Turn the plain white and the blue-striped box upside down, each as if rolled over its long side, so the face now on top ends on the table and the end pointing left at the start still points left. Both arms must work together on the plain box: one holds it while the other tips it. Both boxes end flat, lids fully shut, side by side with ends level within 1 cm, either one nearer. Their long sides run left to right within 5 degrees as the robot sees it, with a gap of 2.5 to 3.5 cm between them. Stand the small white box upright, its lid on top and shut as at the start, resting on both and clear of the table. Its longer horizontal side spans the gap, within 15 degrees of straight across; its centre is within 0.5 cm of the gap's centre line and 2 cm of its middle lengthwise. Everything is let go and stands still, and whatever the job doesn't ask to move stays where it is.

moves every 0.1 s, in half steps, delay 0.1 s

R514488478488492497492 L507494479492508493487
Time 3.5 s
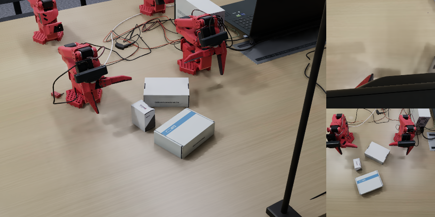C536 R459694506520591465406508468116 L542692548523590462590495543116

R526474454472486493492 L512490456487518486487
R531466445465482493494 L513488449483522484490
R531464445465484493500 L512488447483522484500
R531466445465484493500 L510488448483522484487
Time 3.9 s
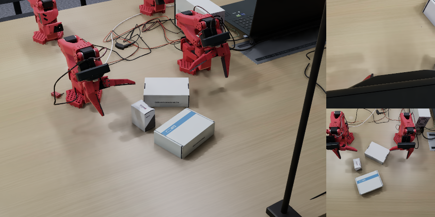C536 R465688496529582450410505456108 L545690539527581449594490534103

R531466445464484495500 L507488450483522484487
R531468445465486497492 L504488449482520482491
R531466445464486495492 L502490450482520482500
R530470448464488495494 L500492451482520482486
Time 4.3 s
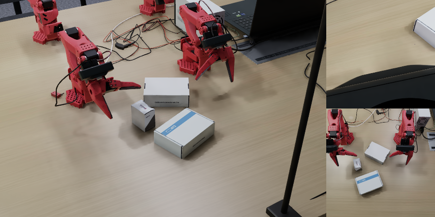C536 R473681483539564434417493445101 L547686527529567432596479521090

R528470448462488496500 L499492452482520482486
R527474451463488498500 L496492455483518484490
R525474452464490500500 L494494456482518482500
R525476455464492500490 L491494460482518482487
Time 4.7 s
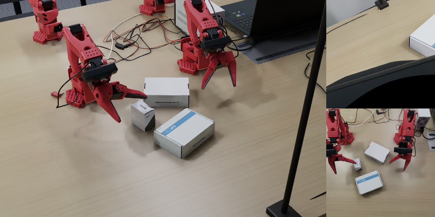C536 R478678474544548424421480442101 L547684519529555421595470514078

R523476455462492499490 L490494461482518482487
R521480461462494499493 L487496464480516483491
R519480462462494499500 L486498467480516483500
R517486467462496501500 L484498472482516482489
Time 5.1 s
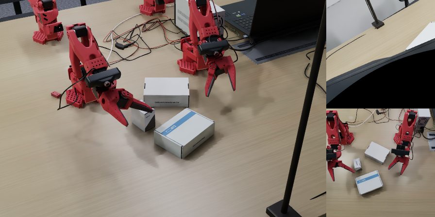C536 R483674466549527417425465445091 L545682511526539411591460509066

R515486471461496501500 L483498475481514480489
R511490477461498501500 L481498478480514481492
R508490480462498501500 L480498481480512483500
R505492488478500500500 L488500488489508492500
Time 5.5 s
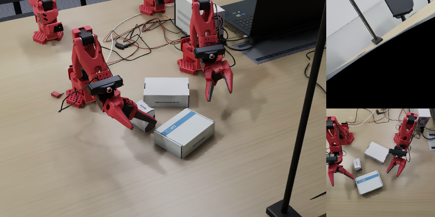C536 R485673462550505414427450454091 L541681506521521405585449507056

R503492492479500499500 L488500493489506492500
R501494493473500500500 L486500494488508488500
R501496493474502502500 L484504494489508487500
R500496496473502500500 L485502496488508488500
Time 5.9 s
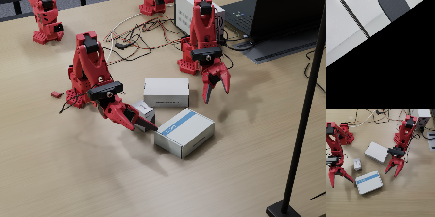C536 R486673460550492414427443463091 L539680505518512402582443508056

R497496499473502500500 L484500499486508489500
R498498501473502500500 L482500500486508489500
R497496499484502499500 L488504499495506494500
R499494498 L496506500
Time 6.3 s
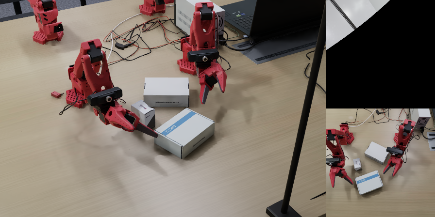C536 R486674461549480415427437472091 L537679505514502401579439510056

R499492498 L497504499
R499494498 L497504499
R499496498 L497506499
R499494498 L498506501
R499492498 L498504501
R499494498 L498506501
R499494498 L498508501
R499494498 L498506501
R499494498 L496506500
R499494498 L498506501
R499494498 L498506501
R499492498 L498506501
R499494498 L498506501
R499494498 L498506501
R499494498 L498508501
R499494498 L498508501
R499494498 L498506501
R499492498 L498506501
R499492498 L498506501
R499494498 L496506500
R499496498 L498506501
R499494498 L498506501
R499496498 L496506500
R502522499 L494536496
R507546501497498499500 L491566491502504499500
R505536502 L492550493
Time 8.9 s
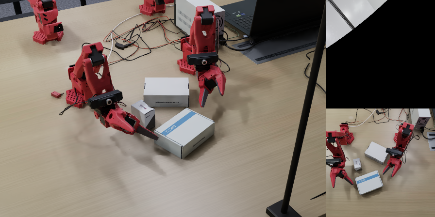C536 R486679461550480416427437472091 L536686504513503401579439509056

R512514505496496497500 L489522492499504498500
R517510512496492497500 L485516492497506499500
R521510516499490498500 L480512492497508499500
R523500515501490497500 L479500488496508500500
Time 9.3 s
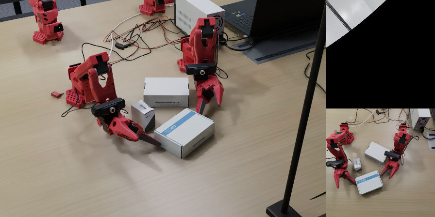C536 R489683463553479418428437470091 L534689502510501401579439507056

R523498515501490497500 L481498489496508502500
R527498518501488497500 L479498488496508502500
R524498517500490500500 L480500492498508501500
R521496516500490500500 L480502496500508500500
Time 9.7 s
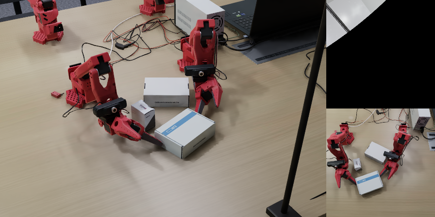C536 R489683463554479418429437470089 L533688501509499400579439508055

R524488517498490505500 L483500497499506507500
R528480517496490511500 L486498498501506515500
R531472518494490514500 L488492497499506521500
R532474520495490518500 L488486499498504523500
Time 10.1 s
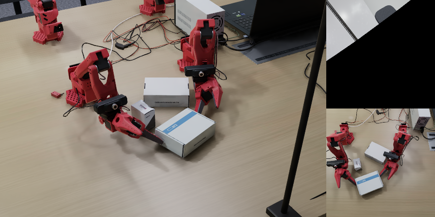C536 R491677463555478419434429474089 L533689501509502400585448507054

R533470522496490520500 L490480498496504524500
R533468522497490521500 L492474497494502525500
R536466523499488525500 L495470498495502531500
R537464526500488527500 L497468499495500536500
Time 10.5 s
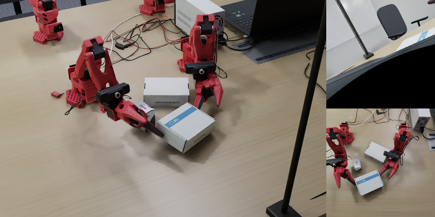C536 R494668464558482421446419478089 L534685501510505401594467508054

R537470526502486526500 L497474499493500537500
R537478526503486525500 L496482500494500538500
R538486524507486523500 L496490500497500539500
R540488523508486521500 L494494501499500538500
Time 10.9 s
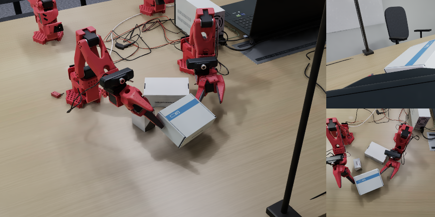C536 R497664464562496422462411475089 L536683502513507401599494512054

R543494524511484522500 L494500501502500537500
R543496524511484522500 L492504502504500536500
R541498525511484519500 L493506504506500535500
R540498523513484518500 L491508504508500534500
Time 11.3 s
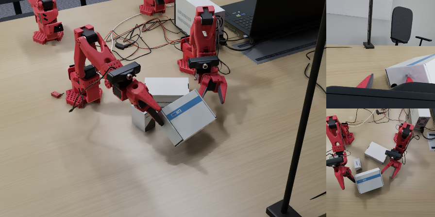C536 R501664465564511424477409467089 L537685503514514402597517517054

R537502522519486515500 L491510504510498535500
R535506521521488512500 L491510504510498535500
R527512518529494506500 L492508506512496534500
R523516515536500500500 L491508509516496532500
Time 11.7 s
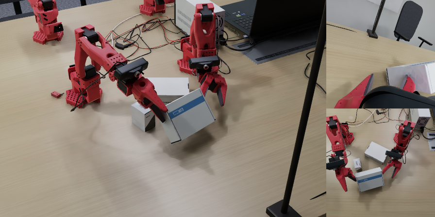C536 R503667465563531429486415450089 L538688506515528405587542527054

R518516514537504498500 L488506508516496528500
R512516512536506496500 L487506506515496526500
R511516513535510494500 L485502505514498524500
R508518512536510496500 L483500506516498523500
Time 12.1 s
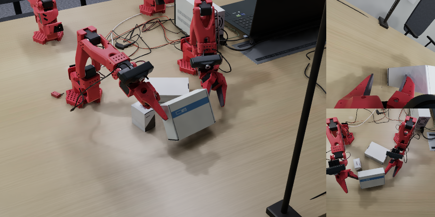C536 R503670464558546433480428434089 L538690508516542410576553538053

R507518514537512498500 L483498506518498523500
R507518514537514498500 L485496505517496521500
R506518517535514499500 L484492503517496521500
R503520516533514499500 L484488503517494521500
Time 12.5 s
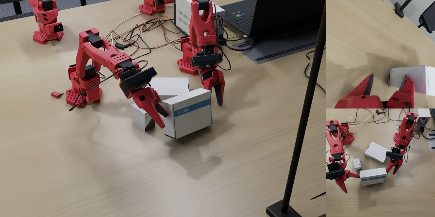C536 R501675464550562440470447421089 L538692512514560421562557554053

R503524519534514501500 L485486501518494518500
R501526520535516503500 L485484501519496515500
R500522522533518504500 L487482500520496513500
R501520524533518504500 L488480499520496513500
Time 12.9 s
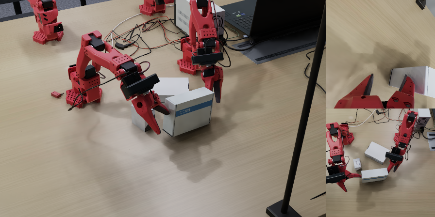C536 R499680466541576450459466415089 L537693516511577437549551571053

R499520525531518505500 L489478496520498508500
R497520526530518507500 L489478496521502506500
R496518529531518509500 L489478496522504505500
R498516528530520507500 L489480496524504504500
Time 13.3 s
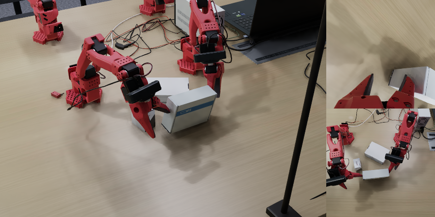C536 R495685469529588463446483417089 L537690518509589454541539583053

R499512530528520507500 L491482495526504503500
R497510530527520509500 L489484496527506505500
R504502522515510504500 L488488493512506503500
R508498521511508504500 L488490493510506502500
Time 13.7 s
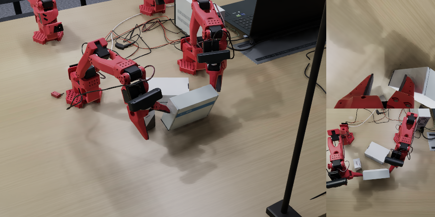C536 R492688472519595475434494425088 L538687519506596471538524589053

R505500524514510506500 L487490495517508503500
R505498524514510506500 L488488495517508503500
R509498518508504503500 L488492493507508501500
R511496519506502504500 L488494493510508502500
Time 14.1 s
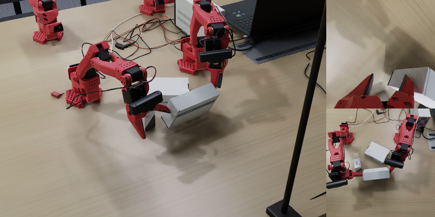C536 R491690475512598484427498432088 L538685520504598481537516591053

R510496524510506506500 L488496497519506502500
R508496525512506505500 L489494496521506503500
R512492521506502504500 L489496496514506502500
R514492515 L489500496504506500500
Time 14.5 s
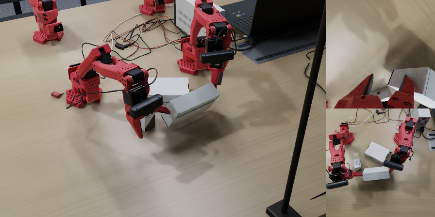C536 R489690477506599491421499438088 L538683520502600493537506593053

R516492514499494498500 L489502496502506499500
R518492514499494498500 L489504496502506499500
R518492514497492499500 L488504495500508500500
R517492512496492497500 L488504495500508500500
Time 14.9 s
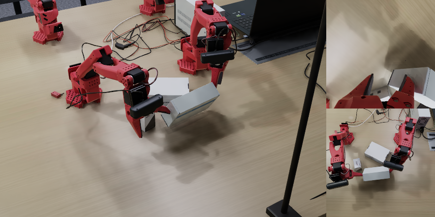C536 R489690477506599492421499439088 L538682520502600493537506593053

R516494514496492497500 L488504495502508499500
R517492512496492497500 L488504495502506499500
R519492511496492497500 L488504495500506500500
R519492511496492497500 L489504496500506500500
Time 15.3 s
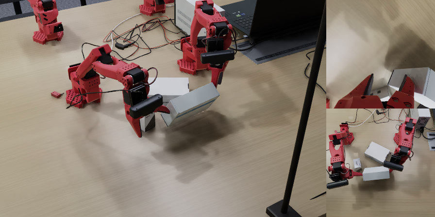C536 R489690477506599492421499439088 L538682520502600493537506593053

R517492512499492498500 L489506496500508500500
R517492512497492499500 L488506495500508500500
R517492512496492497500 L488506495502506499500
R517492512496494497500 L488506495502508499500
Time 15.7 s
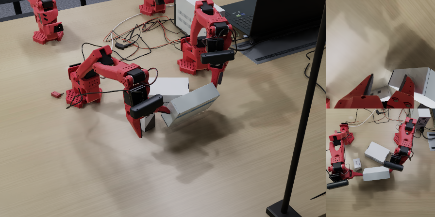C536 R489690477506600492421499438088 L538683520502600494537505593053

R517492512496492497500 L488504495500508500500
R517492512496492497500 L488504495500506500500
R519492511496492497500 L488504495500506500500
R519492511496492497500 L488504495500508500500
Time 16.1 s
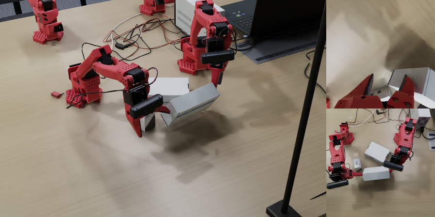C536 R489690477505600492421499438088 L538683520502600494537505593053

R517494512496492497500 L488504495500508500500
R517492512496494497500 L488504495500506500500
R519492511496492497500 L488504495500508500500
R519492511496492497500 L488504495500508500500
R519492511496492497500 L490504494500506500500
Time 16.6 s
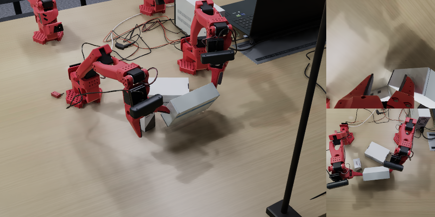C536 R489690477505600492421499438088 L538683520502600494537505593053

R517494512497494499500 L488504495500508500500
R517494512497494499500 L488504495500508500500
R517492512496492497500 L488504495500508500500
R519492511496492497500 L488504495500508500500
R505504524499494498500 L486514507507508501500
R493518537499494498500 L481524520517510503500
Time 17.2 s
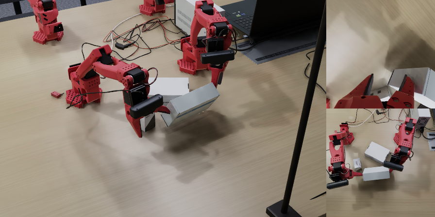C536 R488690477507599491421499438088 L538683520501600494537505593053

R505524520499492498500 L488528503517508503500
R521522492496492497500 L495526480512504503500
R536512473486484489500 L500522473507502501500
R539508470480478487500 L496518473504506500500
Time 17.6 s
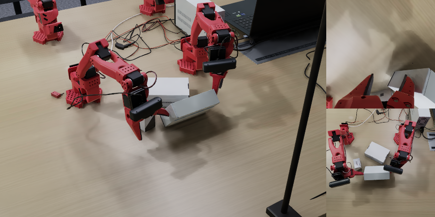C536 R490695477509599488423499436088 L539687520499600503535497594053

R540504472478474486500 L493518477504506500500
R540502472476472487500 L494518478503506501500
R541502475476472487500 L491520482503508501500
R540504478475472490500 L491524482503508501500
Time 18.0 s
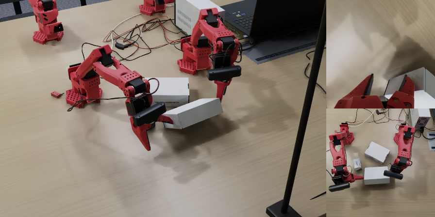C536 R496697469521594474436492423089 L542691516499600504533496594053

R540504482476470492500 L489524483503508501500
R539500488477472494500 L487524486504508500500
R530498497487482495500 L487516491503508501500
R529496499487482495500 L487514491503508501500
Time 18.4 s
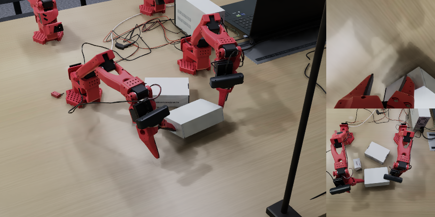C536 R499698465527590466447485417089 L542693514498600506532495594053

R530496498484478494500 L485516492503508501500
R531496500485480496500 L487516491500508500500
R527496505489486496500 L486512494503508501500
R528494507489484496500 L486514494503508501500
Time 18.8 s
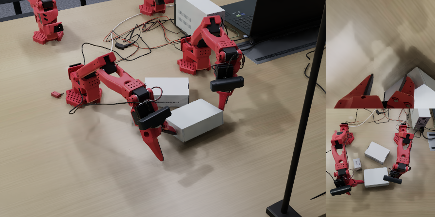C536 R501698463531587461455477413089 L542695513498600507532494594053

R529494506488480497500 L488514493500508500500
R531496505485480496500 L488514493500508500500
R529494506487484495500 L486514494500508500500
R521494512495490498500 L486510494500508500500
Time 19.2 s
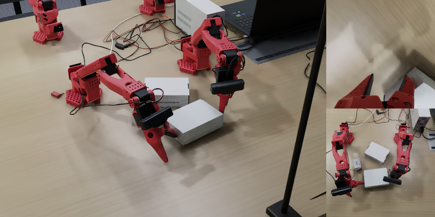C536 R504698461536583457463470412089 L543697513498600508532493594053

R518496514497492499500 L488506493500508500500
R518496514499494498500 L486506494500508500500
R518496514499494498500 L487506495500508500500
R520494513499494498500 L487504495500508500500
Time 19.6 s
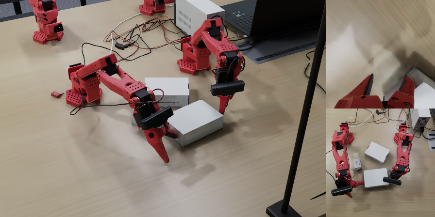C536 R504698461536583457464470412089 L543697513498600508532493594053

R518496514499494498500 L485506496500508500500
R518494514498494496500 L485506496500508500500
R517496516499494498500 L488508497500508500500
R518494514 L485508496500508500500
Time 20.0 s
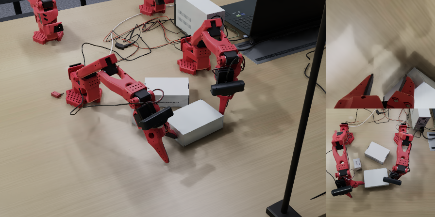C536 R504698461536583456464469412089 L543697513498600508532493594053

R518494514 L486506494500508500500
R520494513 L487508495500508500500
R520494513 L486508498503508501500
R518494514 L485506496500508500500
R518496514 L485506496500508500500
R519492511499494498500 L487506495500508500500
R518494514 L485508496500508500500
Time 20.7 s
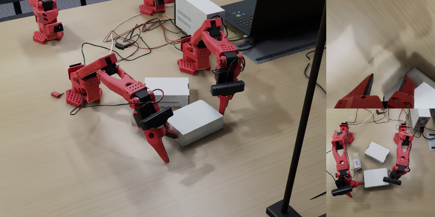C536 R504698461536583457464470412089 L543697513498600508532493594053

R518492514498494496500 L485508496503508501500
R518494514 L485508496503508501500
R518494514499494498500 L487504495500508500500
R518494514 L487504495500508500500
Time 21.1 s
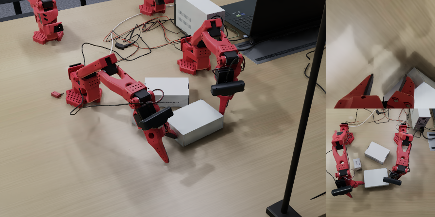C536 R504698461536583457464470412089 L543697512498600508532493594053

R516496514 L485504496500508500500
R518496514 L485506496500508500500
R518496514 L486506498500508500500
R518492514498494496500 L486508498500508500500
R518492514 L485508496500508500500
R518494514 L487506495500508500500
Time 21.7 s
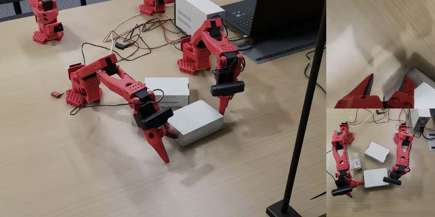C536 R504698461536583457464470412089 L543697513498600508532493594053

R518494514 L487506495500508500500
R518494514 L487506495500508500500
R520492513 L489506492497506499500
R521490512499494498500 L493506486496504500500
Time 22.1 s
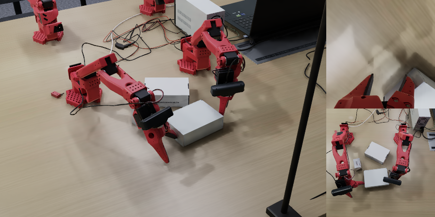C536 R504698461536582456464469412089 L543697512498600508532494594053

R522492514500494500500 L496506482495504498500
R522490514499494498500 L493504486495506498500
R520490514498494496500 L488506495500506500500
R519494515499494498500 L488506497500506500500
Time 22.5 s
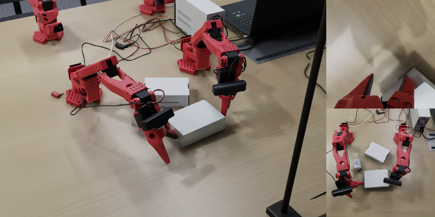C536 R504698461536583457464470412089 L544697511499600504531497595053

R520492514499494498500 L488506497500506500500
R520490514498494496500 L488508497500506500500
R518492514499494498500 L489508496500506500500
R519494515499494498500 L488508497500506500500
R519494515499494498500 L488508497502506499500
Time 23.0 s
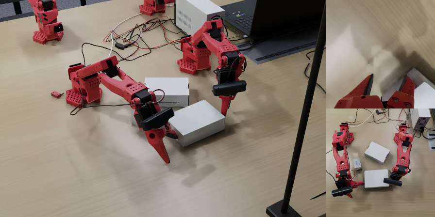C536 R504698461536583457464470412089 L544697511499600504531496595053

R519494515499494498500 L488506497502506499500
R519492515499494498500 L488506497502506499500
R519492515499494498500 L488506497502506499500
R519494515499494498500 L488506497502506499500
R519494515499494498500 L487506495500508500500
R519492515 L487504495500506500500
R519492515499494498500 L488504497500506500500
R519494515499494498500 L488506497500506500500
R519494515499494498500 L486508498503506501500
R519494515499494498500 L488506497503506501500
R519492515499494498500 L488506497503506501500
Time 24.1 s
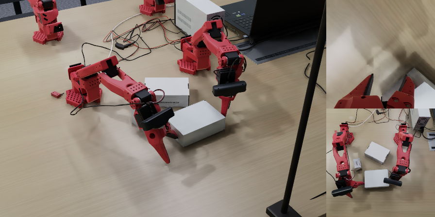C536 R504698461536583457464470412089 L544697511499600504531497595053

R519492515499494498500 L487504495500508500500
R519494515 L488506497500506500500
R519494515499494498500 L486506498500506500500
R517494516499494498500 L487508500503506501500
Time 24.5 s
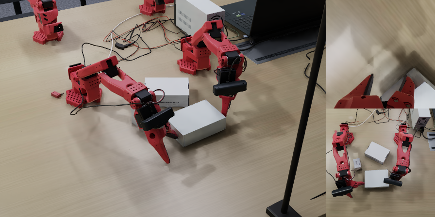C536 R504698461536583457464470412089 L544697510499600504531497595053

R519494515499494498500 L486508498503508501500
R520490513498494496500 L488506497502506499500
R518492514499494498500 L486506498503506501500
R520492513499494498500 L486506498503508501500
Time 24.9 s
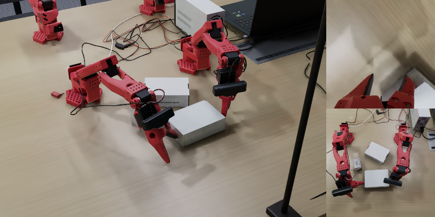C536 R504698462535583457464470412089 L544697511499600504531496595053

R510494506499498498500 L494508501503502501500
R500494500499500498500 L500508504503498501500
R489496496501502502500 L506508508504494500500
R483494488500504500500 L513510514505492502500
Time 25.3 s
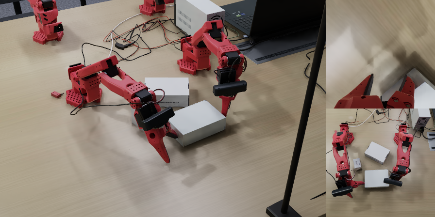C536 R504698462536583457464470412090 L544697511499600505531496595053

R473468486500510500500 L518482514497490499500
R466442485500512500500 L520456514489490496500
R491432509496496500489 L478442509485504496509
R521436534491478500489 L433444508488518497509
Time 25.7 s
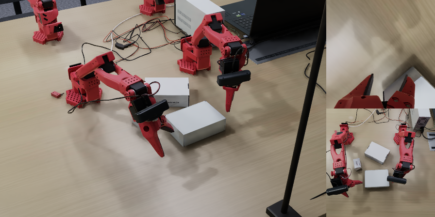C536 R501689460535582455460469414087 L546689513501600497526503596056

R528450544489474501492 L420456510490522498516
R525476546495476503500 L432474520496520500511
R519478540493478504500 L437482522498518501507
R521476543489474501487 L437486526496520502512
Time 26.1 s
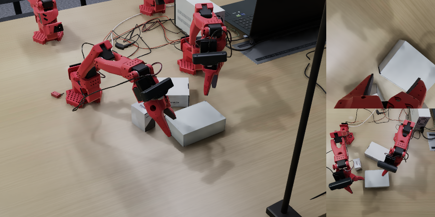C536 R506681469542580457477463410080 L530680515501599486541512590071

R518480547488474499487 L439490534496520502511
R515488544494478501491 L444494532496518502508
R512490548492476502500 L448498534493520504512
R510488553488474499500 L447500542491522504510
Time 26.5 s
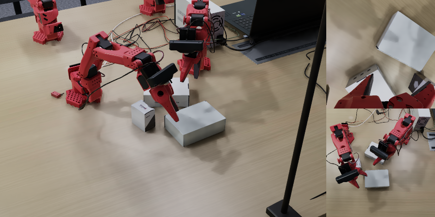C536 R510677478549577459494457410067 L519677522498598482553516583084

R507492546491478500500 L456502537495518503507
R503496547491478500489 L459508540495518504518
R503494556488474499489 L457510548492522506517
R500496545491478500492 L466512539494518505512
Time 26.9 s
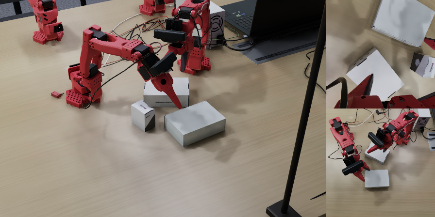C536 R512675489557574464509450414058 L509677531491597477564524573104

R495504545491478500500 L471520541494518505500
R493506550490476498500 L472524547495520507500
R493510546493480499500 L476524543496518506500
R493512532493484499500 L484526530498514505500
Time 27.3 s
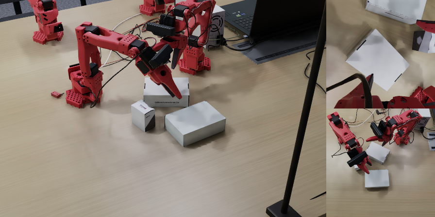C536 R511676499563571468522445420056 L504680540483595473571531563107

R493512526493486499500 L487526524499510503500
R493512521495490498500 L492524520499508503500
R495510518496492497500 L493520517499508503500
R495508513497494499500 L494518514501506502500
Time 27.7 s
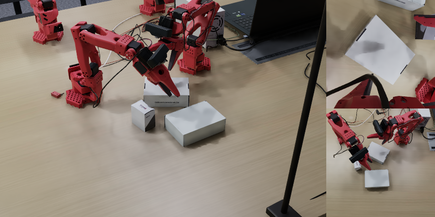C536 R509679503566570471528442424056 L502685544478594473575534557107

R497506512497494499500 L495516512501506502500
R497504512497494499500 L494514510
R496506511497494499500 L495514512501504502500
R498504510496494497500 L495514512499506503500
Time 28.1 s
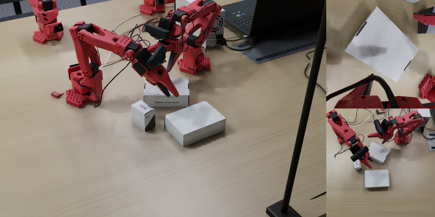C536 R509681506567569473531440426056 L501687546475593473576536555107

R497504508 L496510506
R497500504 L497506504
L499504503
hold
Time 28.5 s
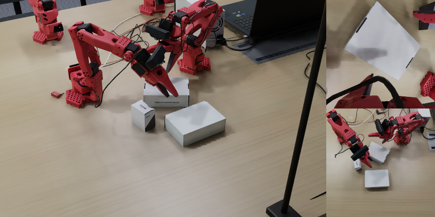C536 R509681506568569473532440426056 L501687547474593473576537554107

hold
hold
hold
hold
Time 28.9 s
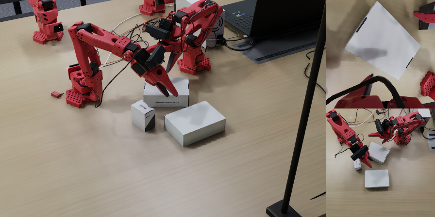C536 R509681506568568473531440427056 L501687547474593473576537554107

hold
hold
hold
R502530504501498502500 L498528496
R503558505 L499554494502498499500
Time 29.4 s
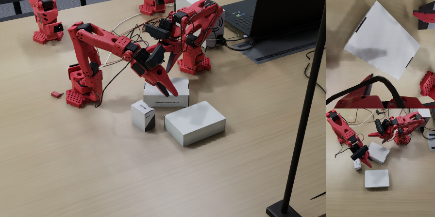C536 R510683506570566473531438427056 L500691546472592471575539553107

R496554515503494505500 L505540491503496496500
R497528521503492505500 L504514485499492498500
R502512523502492504500 L498498479496492502500
R501508524502492504500 L500494478496490502500
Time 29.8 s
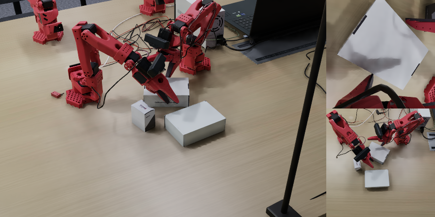C536 R510689510570568477536440429056 L500695544475593472574537556107

R499508525502492504500 L499492476496490502500
R499510525504492505500 L498492474496490502500
R499510525503492505500 L499490476495490504500
R500508522503492505500 L500490478494492505500
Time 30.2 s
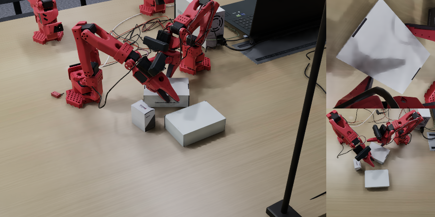C536 R510688511570568478537439430054 L500695543477594473574535558107

R498510523502492504500 L503476483493490508500
R498508523502492499500 L505464488492488511500
R496512529501490497500 L509450496491486513500
R496516529500490496500 L504436498486484520500
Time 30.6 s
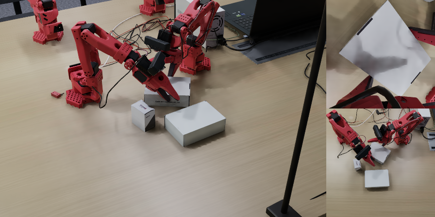C536 R510688513574564478535436432054 L502691545477593472569536563107

R499522530497486499500 L502434490480480528500
R500524531493480504500 L503438483479476530500
R498524528492482506500 L504448471476472529500
R495524522494484505500 L504458462476472529500
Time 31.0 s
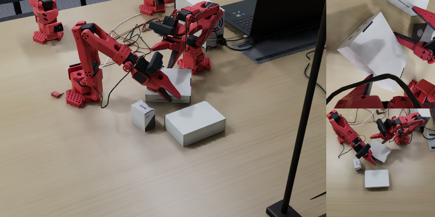C536 R511688513579557479536429440054 L502682542467584458552554566107

R493520517492488502500 L504468449477472522500
R491518513493490499500 L503470438477474518500
R488512503492494497500 L505488446488478508500
R491500482488502490500 L505500455495484504500
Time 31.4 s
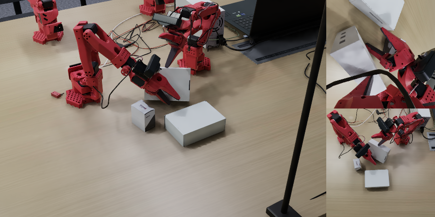C536 R510690515581555480537425445054 L501674532462570439534571561107

R492498470488508490500 L504504458496486502500
R491500469490510494500 L503502461496488502500
R494490474494510496500 L503482470495492503500
R495480476497508499500 L503466479496494502500
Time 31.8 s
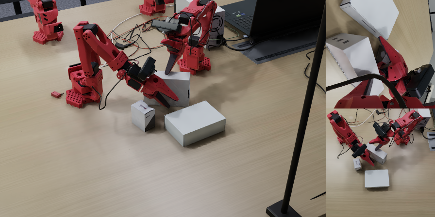C536 R509688510584547472529419449055 L501673524465567434527574561107

R496484482498508501500 L511444486493500495490
R496494491 L519436493492506484490
R496496493 L519436493489508483492
R496498493 L525442492489510477500
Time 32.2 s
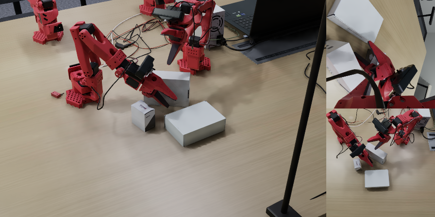C536 R508687509583547471528419449055 L504662522468565431534576556098

R497502495 L532444493485512469500
R500502496 L536458496484512468488
R500502496 L534474497486512467488
R497502495 L532490498488512466491
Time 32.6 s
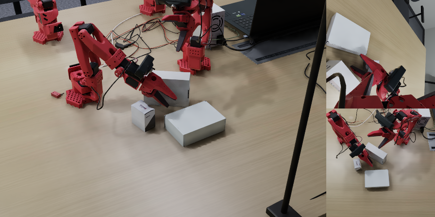C536 R508686508583547470528418449055 L510653521476563426556572542088

R497502495 L535496499488512466500
R498502496 L536504500490512465488
R498502496 L534508501490512465488
R497480495504504503500 L532512502491510464492
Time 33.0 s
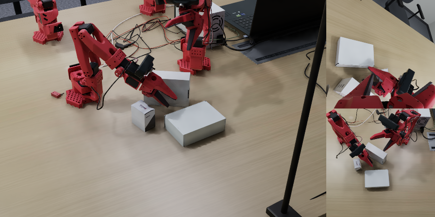C536 R508686509583547470528418449055 L516654521485563423576557531077

R497456495506506504500 L532510502490510467500
R493434495509508500500 L530510503493508468488
R488430497510510502500 L526510503495508471488
R488436497509508500500 L521508501495506476491
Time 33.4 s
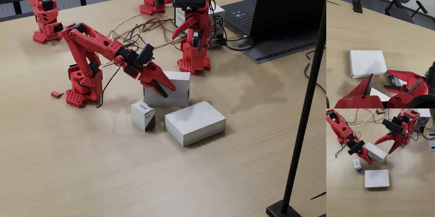C536 R507675509581551471530421446055 L522656521493561421589539522066

R484442499511510499500 L526510503495508471500
R479444499513512500500 L531514505494508465500
R478452500515512499500 L531520505496508464491
R478464500516512501500 L532524507498508463491
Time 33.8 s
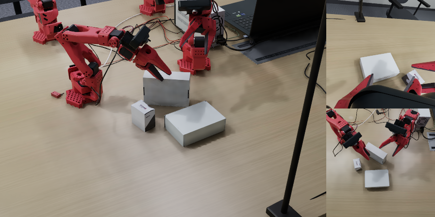C536 R503664509579553470526426438055 L527658522501558419597518514061

R476478501515512504500 L532534507499508462494
R477482502514512502500 L532542507499508462500
R476490501514512502500 L530556507500508464500
R478492500513512500500 L529566508502506468500
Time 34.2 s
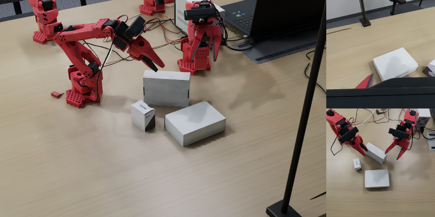C536 R499661510576557470523433429055 L533667523510555417599492507056

R485496501510510502500 L521552506505504478500
R483498502510508502500 L516552506504504480500
R479496502512510501500 L519560506500504478500
R477498502512512503500 L520570510505502478500
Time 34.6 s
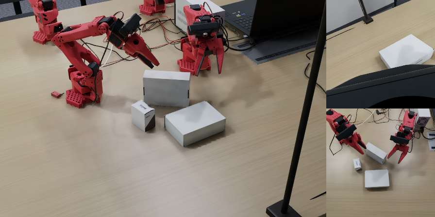C536 R496660511575560470519438424055 L537679524516554417597475503056

R463508507520518504500 L512540507503500488500
R448514512529526504500 L504512505
R452540512525524506500
R461564508519518506500
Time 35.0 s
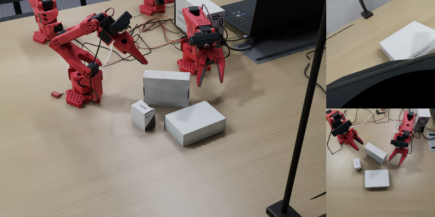C536 R488662514571564470509450414055 L538683524518554418595470502056

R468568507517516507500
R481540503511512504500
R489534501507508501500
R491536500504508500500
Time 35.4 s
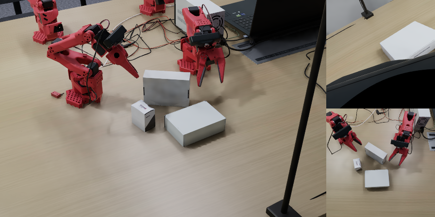C536 R483672515567568471504457410055 L538683525519554418595470502056

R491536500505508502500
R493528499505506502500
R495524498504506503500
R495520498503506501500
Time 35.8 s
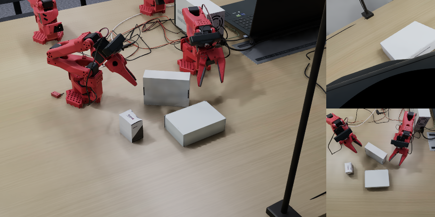C536 R482678515566569471503459409055 L538683525519553418595470502056

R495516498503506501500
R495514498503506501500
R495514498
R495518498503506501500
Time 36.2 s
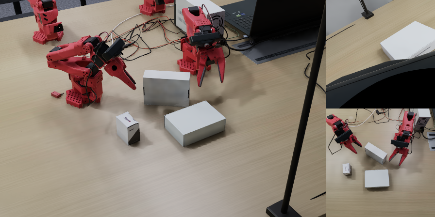C536 R482681515566569471502460409055 L538683525519553418595470502056

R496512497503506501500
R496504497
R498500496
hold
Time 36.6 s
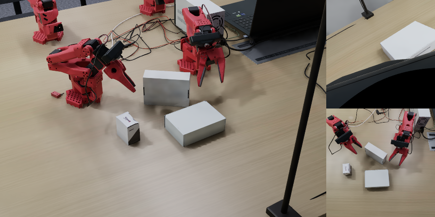C536 R481682515566569471501460408055 L538683525519553418595470502056

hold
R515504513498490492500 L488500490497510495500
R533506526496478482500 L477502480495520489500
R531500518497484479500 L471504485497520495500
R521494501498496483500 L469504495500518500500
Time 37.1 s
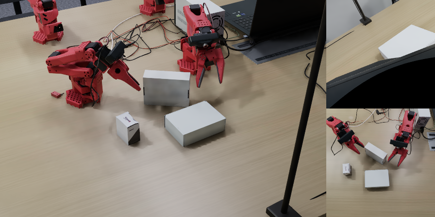C536 R486683518575562475505458410055 L536683522514549414594465496056

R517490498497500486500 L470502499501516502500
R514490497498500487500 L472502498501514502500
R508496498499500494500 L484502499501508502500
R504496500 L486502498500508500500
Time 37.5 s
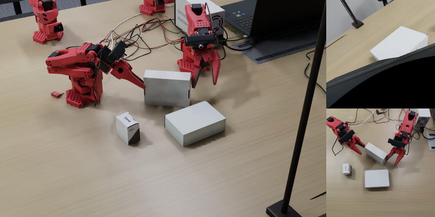C536 R488681517579555474501455410056 L533683522510550414593465491053

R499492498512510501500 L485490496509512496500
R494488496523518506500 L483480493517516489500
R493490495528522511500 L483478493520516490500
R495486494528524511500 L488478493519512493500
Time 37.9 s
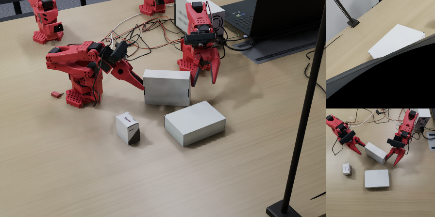C536 R487682518570567476495471404056 L532681521507560420590462480053

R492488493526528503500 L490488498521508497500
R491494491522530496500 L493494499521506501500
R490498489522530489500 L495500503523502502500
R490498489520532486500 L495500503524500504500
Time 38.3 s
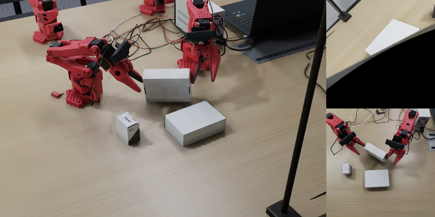C536 R485683516565571475478486403056 L532680521507570429590465474053

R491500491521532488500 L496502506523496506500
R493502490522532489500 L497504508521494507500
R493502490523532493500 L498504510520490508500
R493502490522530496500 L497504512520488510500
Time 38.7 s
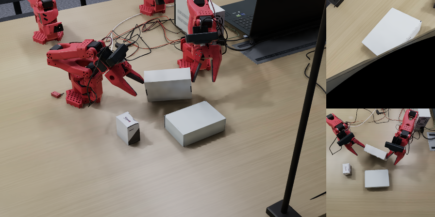C536 R483685514562573472454504411056 L533681524507582443593475475053

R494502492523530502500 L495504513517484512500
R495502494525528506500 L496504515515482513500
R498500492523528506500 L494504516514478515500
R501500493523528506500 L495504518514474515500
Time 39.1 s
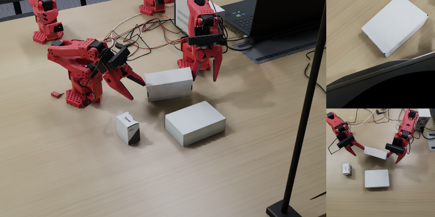C536 R481687513553581473439515422055 L533683527507588453598486487053

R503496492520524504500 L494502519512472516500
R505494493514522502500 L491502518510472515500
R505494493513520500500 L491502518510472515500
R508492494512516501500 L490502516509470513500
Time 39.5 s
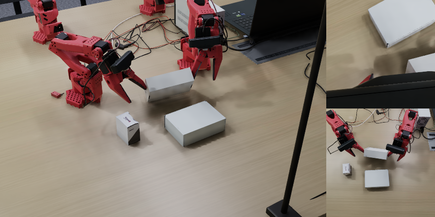C536 R480688512542588477425520437054 L533685532506593465600497509053

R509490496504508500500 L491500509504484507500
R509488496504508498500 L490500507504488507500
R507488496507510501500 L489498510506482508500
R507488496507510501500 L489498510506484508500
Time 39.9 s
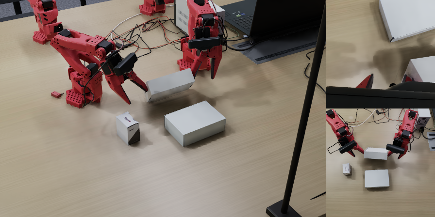C536 R480689512537591480420520444054 L532686535505596472596503526052

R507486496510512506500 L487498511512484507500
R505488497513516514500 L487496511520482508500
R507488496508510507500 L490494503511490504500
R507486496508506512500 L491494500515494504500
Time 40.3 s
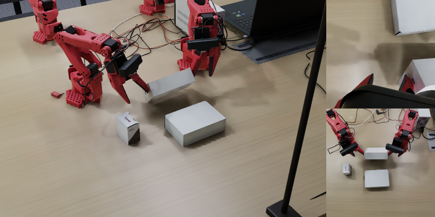C536 R480689512526595485414517452054 L531686537503598483592504539053

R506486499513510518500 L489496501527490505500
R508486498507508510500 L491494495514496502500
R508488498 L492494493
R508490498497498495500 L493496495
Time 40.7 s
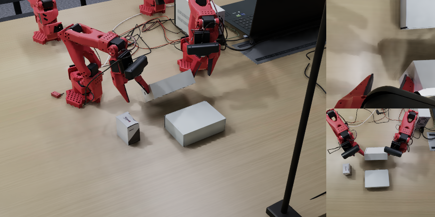C536 R480688512515598491410510458054 L531686539501600496589500545053

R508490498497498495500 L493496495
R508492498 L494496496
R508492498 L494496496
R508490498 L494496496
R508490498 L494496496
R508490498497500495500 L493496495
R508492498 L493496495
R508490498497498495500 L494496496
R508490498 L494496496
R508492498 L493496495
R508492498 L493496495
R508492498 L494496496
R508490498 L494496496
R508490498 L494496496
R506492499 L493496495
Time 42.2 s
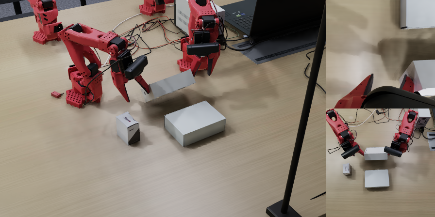C536 R480688512516598491410511458053 L531686539501600497589500545053

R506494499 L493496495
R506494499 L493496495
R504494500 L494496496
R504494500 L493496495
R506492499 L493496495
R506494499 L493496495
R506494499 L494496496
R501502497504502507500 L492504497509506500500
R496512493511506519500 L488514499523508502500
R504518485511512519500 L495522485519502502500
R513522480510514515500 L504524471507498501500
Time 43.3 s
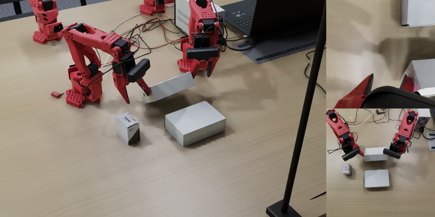C536 R480690510507600496408505462053 L530689539500600509590496543053

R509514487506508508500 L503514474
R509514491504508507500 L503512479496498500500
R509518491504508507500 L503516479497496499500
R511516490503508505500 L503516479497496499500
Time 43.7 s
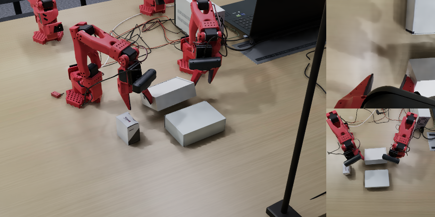C536 R481694508499600500405499468054 L532693536499599513588495546053

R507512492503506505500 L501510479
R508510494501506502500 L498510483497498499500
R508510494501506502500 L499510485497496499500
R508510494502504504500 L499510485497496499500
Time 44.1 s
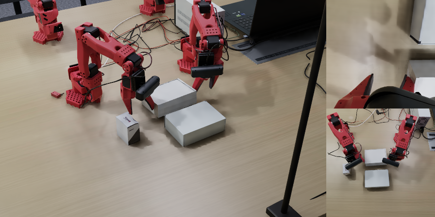C536 R482697507494600503404495473054 L533696535498599517587493549053

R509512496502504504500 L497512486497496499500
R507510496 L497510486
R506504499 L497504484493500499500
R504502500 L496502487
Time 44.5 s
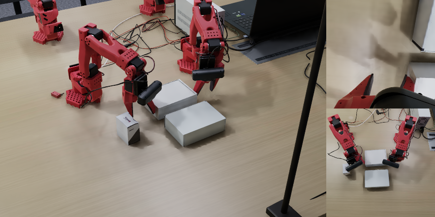C536 R482698506493600504403494475054 L533697534498599516585493552053

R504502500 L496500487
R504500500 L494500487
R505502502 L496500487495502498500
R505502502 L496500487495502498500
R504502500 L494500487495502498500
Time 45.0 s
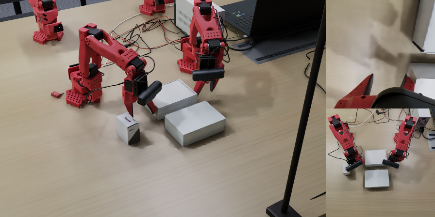C536 R482698506493600504403494475054 L533697534498599516585493552053

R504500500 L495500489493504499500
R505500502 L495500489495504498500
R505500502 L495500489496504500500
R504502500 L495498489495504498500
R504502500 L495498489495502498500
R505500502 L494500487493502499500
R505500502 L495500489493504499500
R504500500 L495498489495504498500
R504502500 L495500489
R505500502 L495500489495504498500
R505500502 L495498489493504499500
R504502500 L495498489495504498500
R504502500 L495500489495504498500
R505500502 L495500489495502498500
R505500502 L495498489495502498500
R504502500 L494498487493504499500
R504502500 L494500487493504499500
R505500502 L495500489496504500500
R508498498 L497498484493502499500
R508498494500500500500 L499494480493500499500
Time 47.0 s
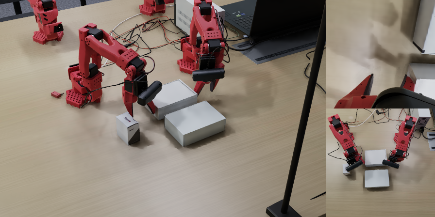C536 R482698506493600504403494475054 L533697534498599516585493553053

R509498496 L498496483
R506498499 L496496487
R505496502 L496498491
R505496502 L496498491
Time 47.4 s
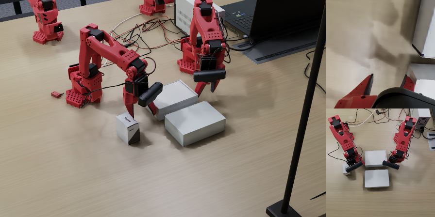C536 R483698505492600505403494476054 L534697533498599516584493553053

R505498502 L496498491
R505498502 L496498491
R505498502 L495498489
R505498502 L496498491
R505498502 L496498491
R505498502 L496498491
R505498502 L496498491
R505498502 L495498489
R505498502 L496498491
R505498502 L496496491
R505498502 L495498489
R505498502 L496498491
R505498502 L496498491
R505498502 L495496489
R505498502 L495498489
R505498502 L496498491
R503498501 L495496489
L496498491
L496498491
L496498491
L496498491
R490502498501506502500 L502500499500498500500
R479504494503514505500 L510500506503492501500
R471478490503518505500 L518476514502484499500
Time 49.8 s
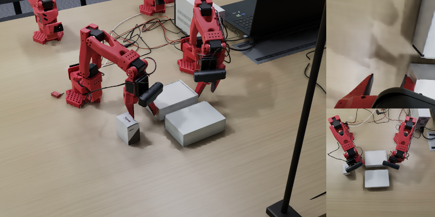C536 R483698505492600505403494477054 L534697533498599516584493554053

R461454488503522505500 L520454519500482500500
R472440483498512496500 L517458512495486498500
R484436481494498492500 L515472499488490497500
R489448481494496492500 L510482497489492496500
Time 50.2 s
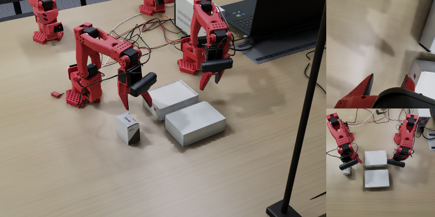C536 R480686503497600502402497481055 L537690535498599512578495562054

R486460476490492489510 L514482497485488496500
R485466469487486486510 L520482499479486494500
R482472464487482491506 L524478499473484491500
R479482461489478496500 L525480501472482489500
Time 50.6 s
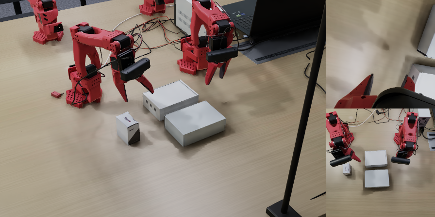C536 R480678497508599492406505467064 L541686535501600498572500569054

R478490460491478500500 L529480499470482488500
R474496461492480502500 L527480500471482487500
R480504477497492504500 L515488499483490493500
R483516484499500503500 L509494500488494495500
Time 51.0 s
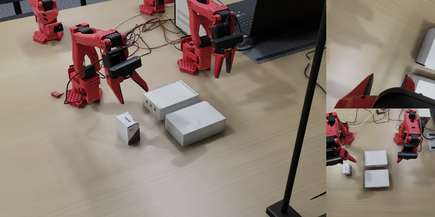C536 R477675491511598486413503451064 L546682536510598481565508576054

R484526486496498502500 L510494502491494495500
R480528487499498503500 L509492500491494495500
R481524489499500503500 L506494499491494495500
R484520490498500501500 L506496499491494495500
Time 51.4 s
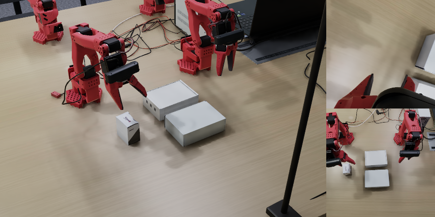C536 R477679488513597482416501446064 L547681536514596475562511578054

R482520491499500503500 L506496499494496496500
R482520491499500503500 L506496499494496496500
R482522491 L506494499494496496500
R484518494502504504500 L505496497495496498500
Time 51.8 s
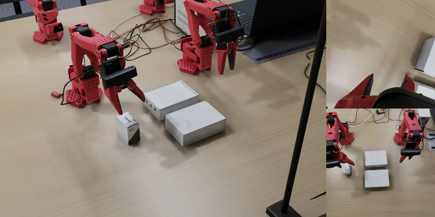C536 R477681487514597479418500443064 L548680536516595472561512579054

R485512496
R486508498504504503500
R486508498504506503500
R486508498504506503500
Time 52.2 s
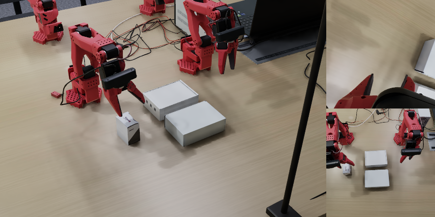C536 R476681487514597479418500442064 L549680536517594472560513579054

R486508498504506503500
R486508498504506503500
R486508498504506503500
R486508498504506503500
R486508498504506503500
R486508498504506503500
R486508498504506503500
R486508498504506503500
R486508498504506503500
R486508498504506503500
R486508498504506503500
R488508497503506501500
R486508498504506503500
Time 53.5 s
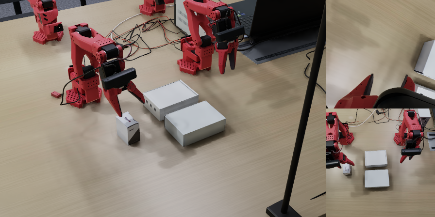C536 R476681487514597479418500442064 L549680536517594471560513579054

R486508498504506503500
R486508498504506503500
R486508498504506503500
R486508498504506503500
R486508498504506503500
R486508498504506503500
R486508498504506503500
R486508498504506503500
R491504500
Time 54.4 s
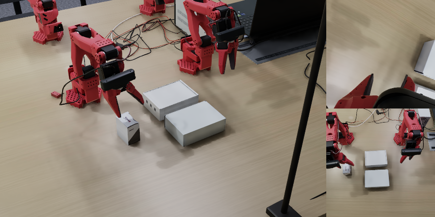C536 R476682487514597480418500443064 L549680536517594471560513579054

R491504500
R491532495502498504500
R489562492503494505500
R488562497504498505500
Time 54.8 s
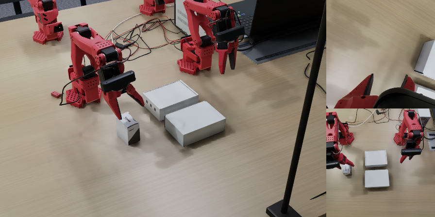C536 R476687485514597478420499440064 L549680536517594471560513579054

R490548503
R495526504504500503481
R497514508504498503481
R498506505503498501470
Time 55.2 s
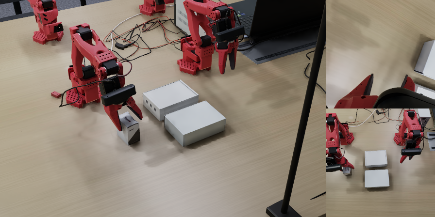C536 R476692485514597479420498440048 L549680536517594471560513579054

R495506504504500503480
R495506503504500503488
R494504501503500501494
R492504502503502501494
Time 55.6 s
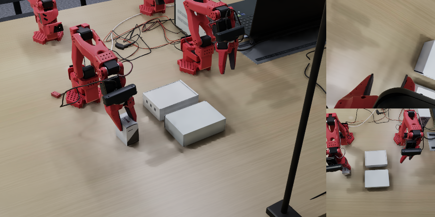C536 R476692486514597479421498438035 L549680536517594471560513579054

R494500501503502501495
R498474501503502501505
R501450502
R524428499502504499500
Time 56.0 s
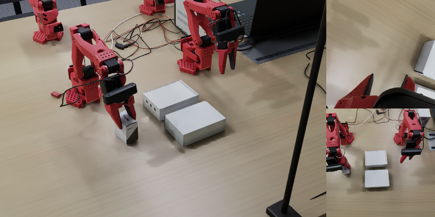C536 R477688486513597481422498438034 L549680536517594471560513579054

R542418504503504496500
R556450510504504494500
R561484515504504494500
R558502518508502498500
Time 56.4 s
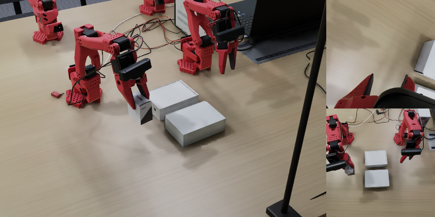C536 R489676489518597482422503438034 L549680536517594471560513579054

R555500526507504496500
R554502534506504495500
R551502535506502495500
R543510537508502498500
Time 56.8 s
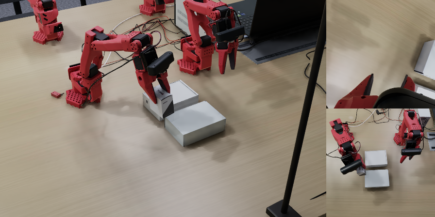C536 R503676497524596485422510438034 L549680536517594471560513579054

R536512538506504499500
R527514533507504501500
R521510525
R511510514
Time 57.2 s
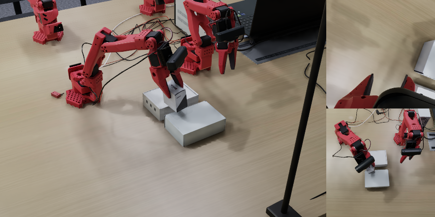C536 R509678504525596488422513439034 L549680536517594471560513579054

R505512511504504503500
R504514509
R503514510
R504512507503502501500
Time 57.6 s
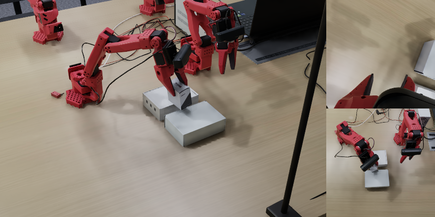C536 R511679506526596489422514439034 L549680536517594471560513579054

R503514505
R498516501
R495518498
R494518496502504504500
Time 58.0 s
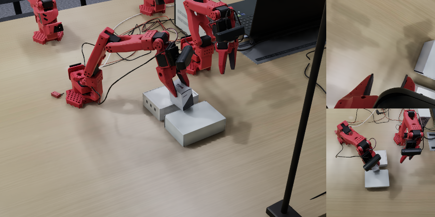C536 R512681507526596490422514439034 L549680536517594471560513579054

R496510495
R496510495
R496508495
R496506495
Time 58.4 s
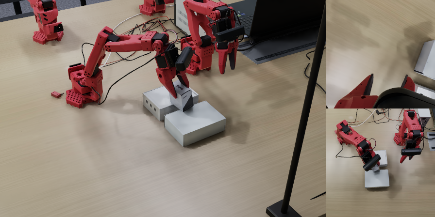C536 R512681507527596490422515439034 L549680536517594471560513579054

R496506495
R494506496
R496506495
R495508494
R496508495
R496506495
R496506495
R496506495
R496506495
R496508495
R496506495
R496506495
R496506495
R496506495
R496506495
R496506495
R496506497
R496504497
R496504497
R496504497
R496506497
R496506497502502504514
R496504497502502504511
R494504496502502504519
R492500493501504502512
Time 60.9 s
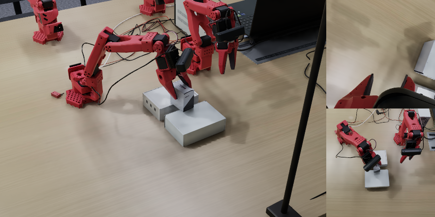C536 R512682507526596490422515439048 L549680536517594471560513579054

R490490494500504500508
R488482493
R479452493496506493500
R471426494494508483500
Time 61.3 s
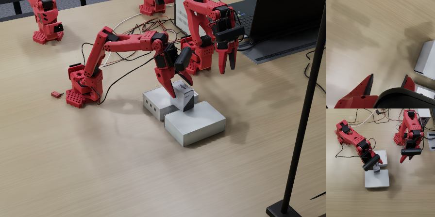C536 R510675507531594488422518440056 L549680536517594471560513579054

R450440498497510488500
R431476500501512502500
R430490503503512505500
R454494502502508504500
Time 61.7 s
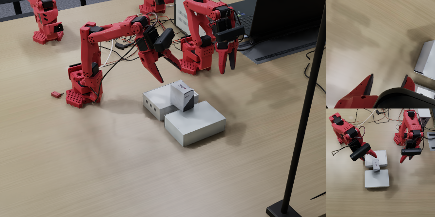C536 R500668507534593485420521444056 L549680536517594471560513579054

R462502503503506505500
R460506504503508505500
R462506503502508504500
R468506502502506504500
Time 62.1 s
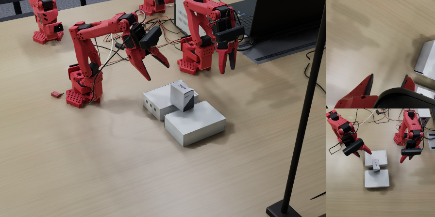C536 R493668508533593484418520447056 L549680536517594471560513579054

R474504502501506502500
R479504502
R480502501
R480502501501506502500
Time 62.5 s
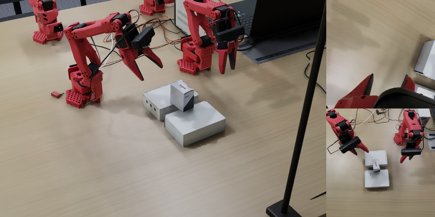C536 R489668509533593483417520448056 L549680536517594471560513579054

R480504501502506504500
R480504501502504504500
R487504500
R490504498
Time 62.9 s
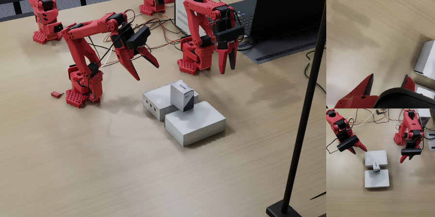C536 R487668509533593483416520450056 L549680536517594471560513579054

R493504499
R493502499
R493500499
R493502499
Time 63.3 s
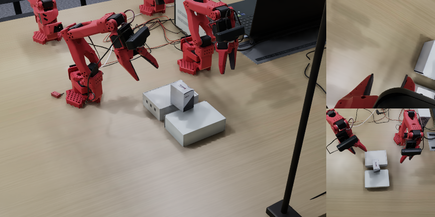C536 R487668509533593483416520450056 L549680536517594471560513579054

R495502498
R495502498
R495502498
R495502498
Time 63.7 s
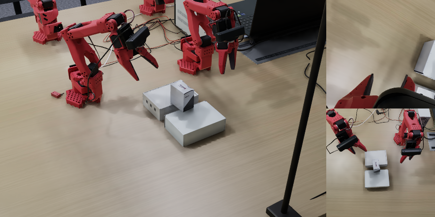C536 R487668509533593483416520450056 L549680536517594471560513579054

R495502498
R495502498
R495502498
R495502498
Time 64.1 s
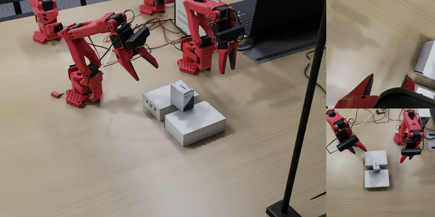C536 R487668509533593483416520450056 L549680536517594471560513579054

R495502498
R495502498
R495502498
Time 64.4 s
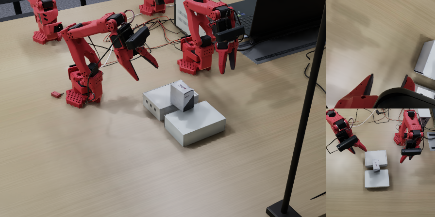C536 R487668509533593483416520450056 L549680536517594471560513579054

R493502499
R495502498
R495502498
R495502498
R495502498
R495502498
R495502498
R496502500
R495502498
R495502498
R495502498
R495502498
R495502498
R495500498
R495502498
R495502498
R495502498
R495502498
done
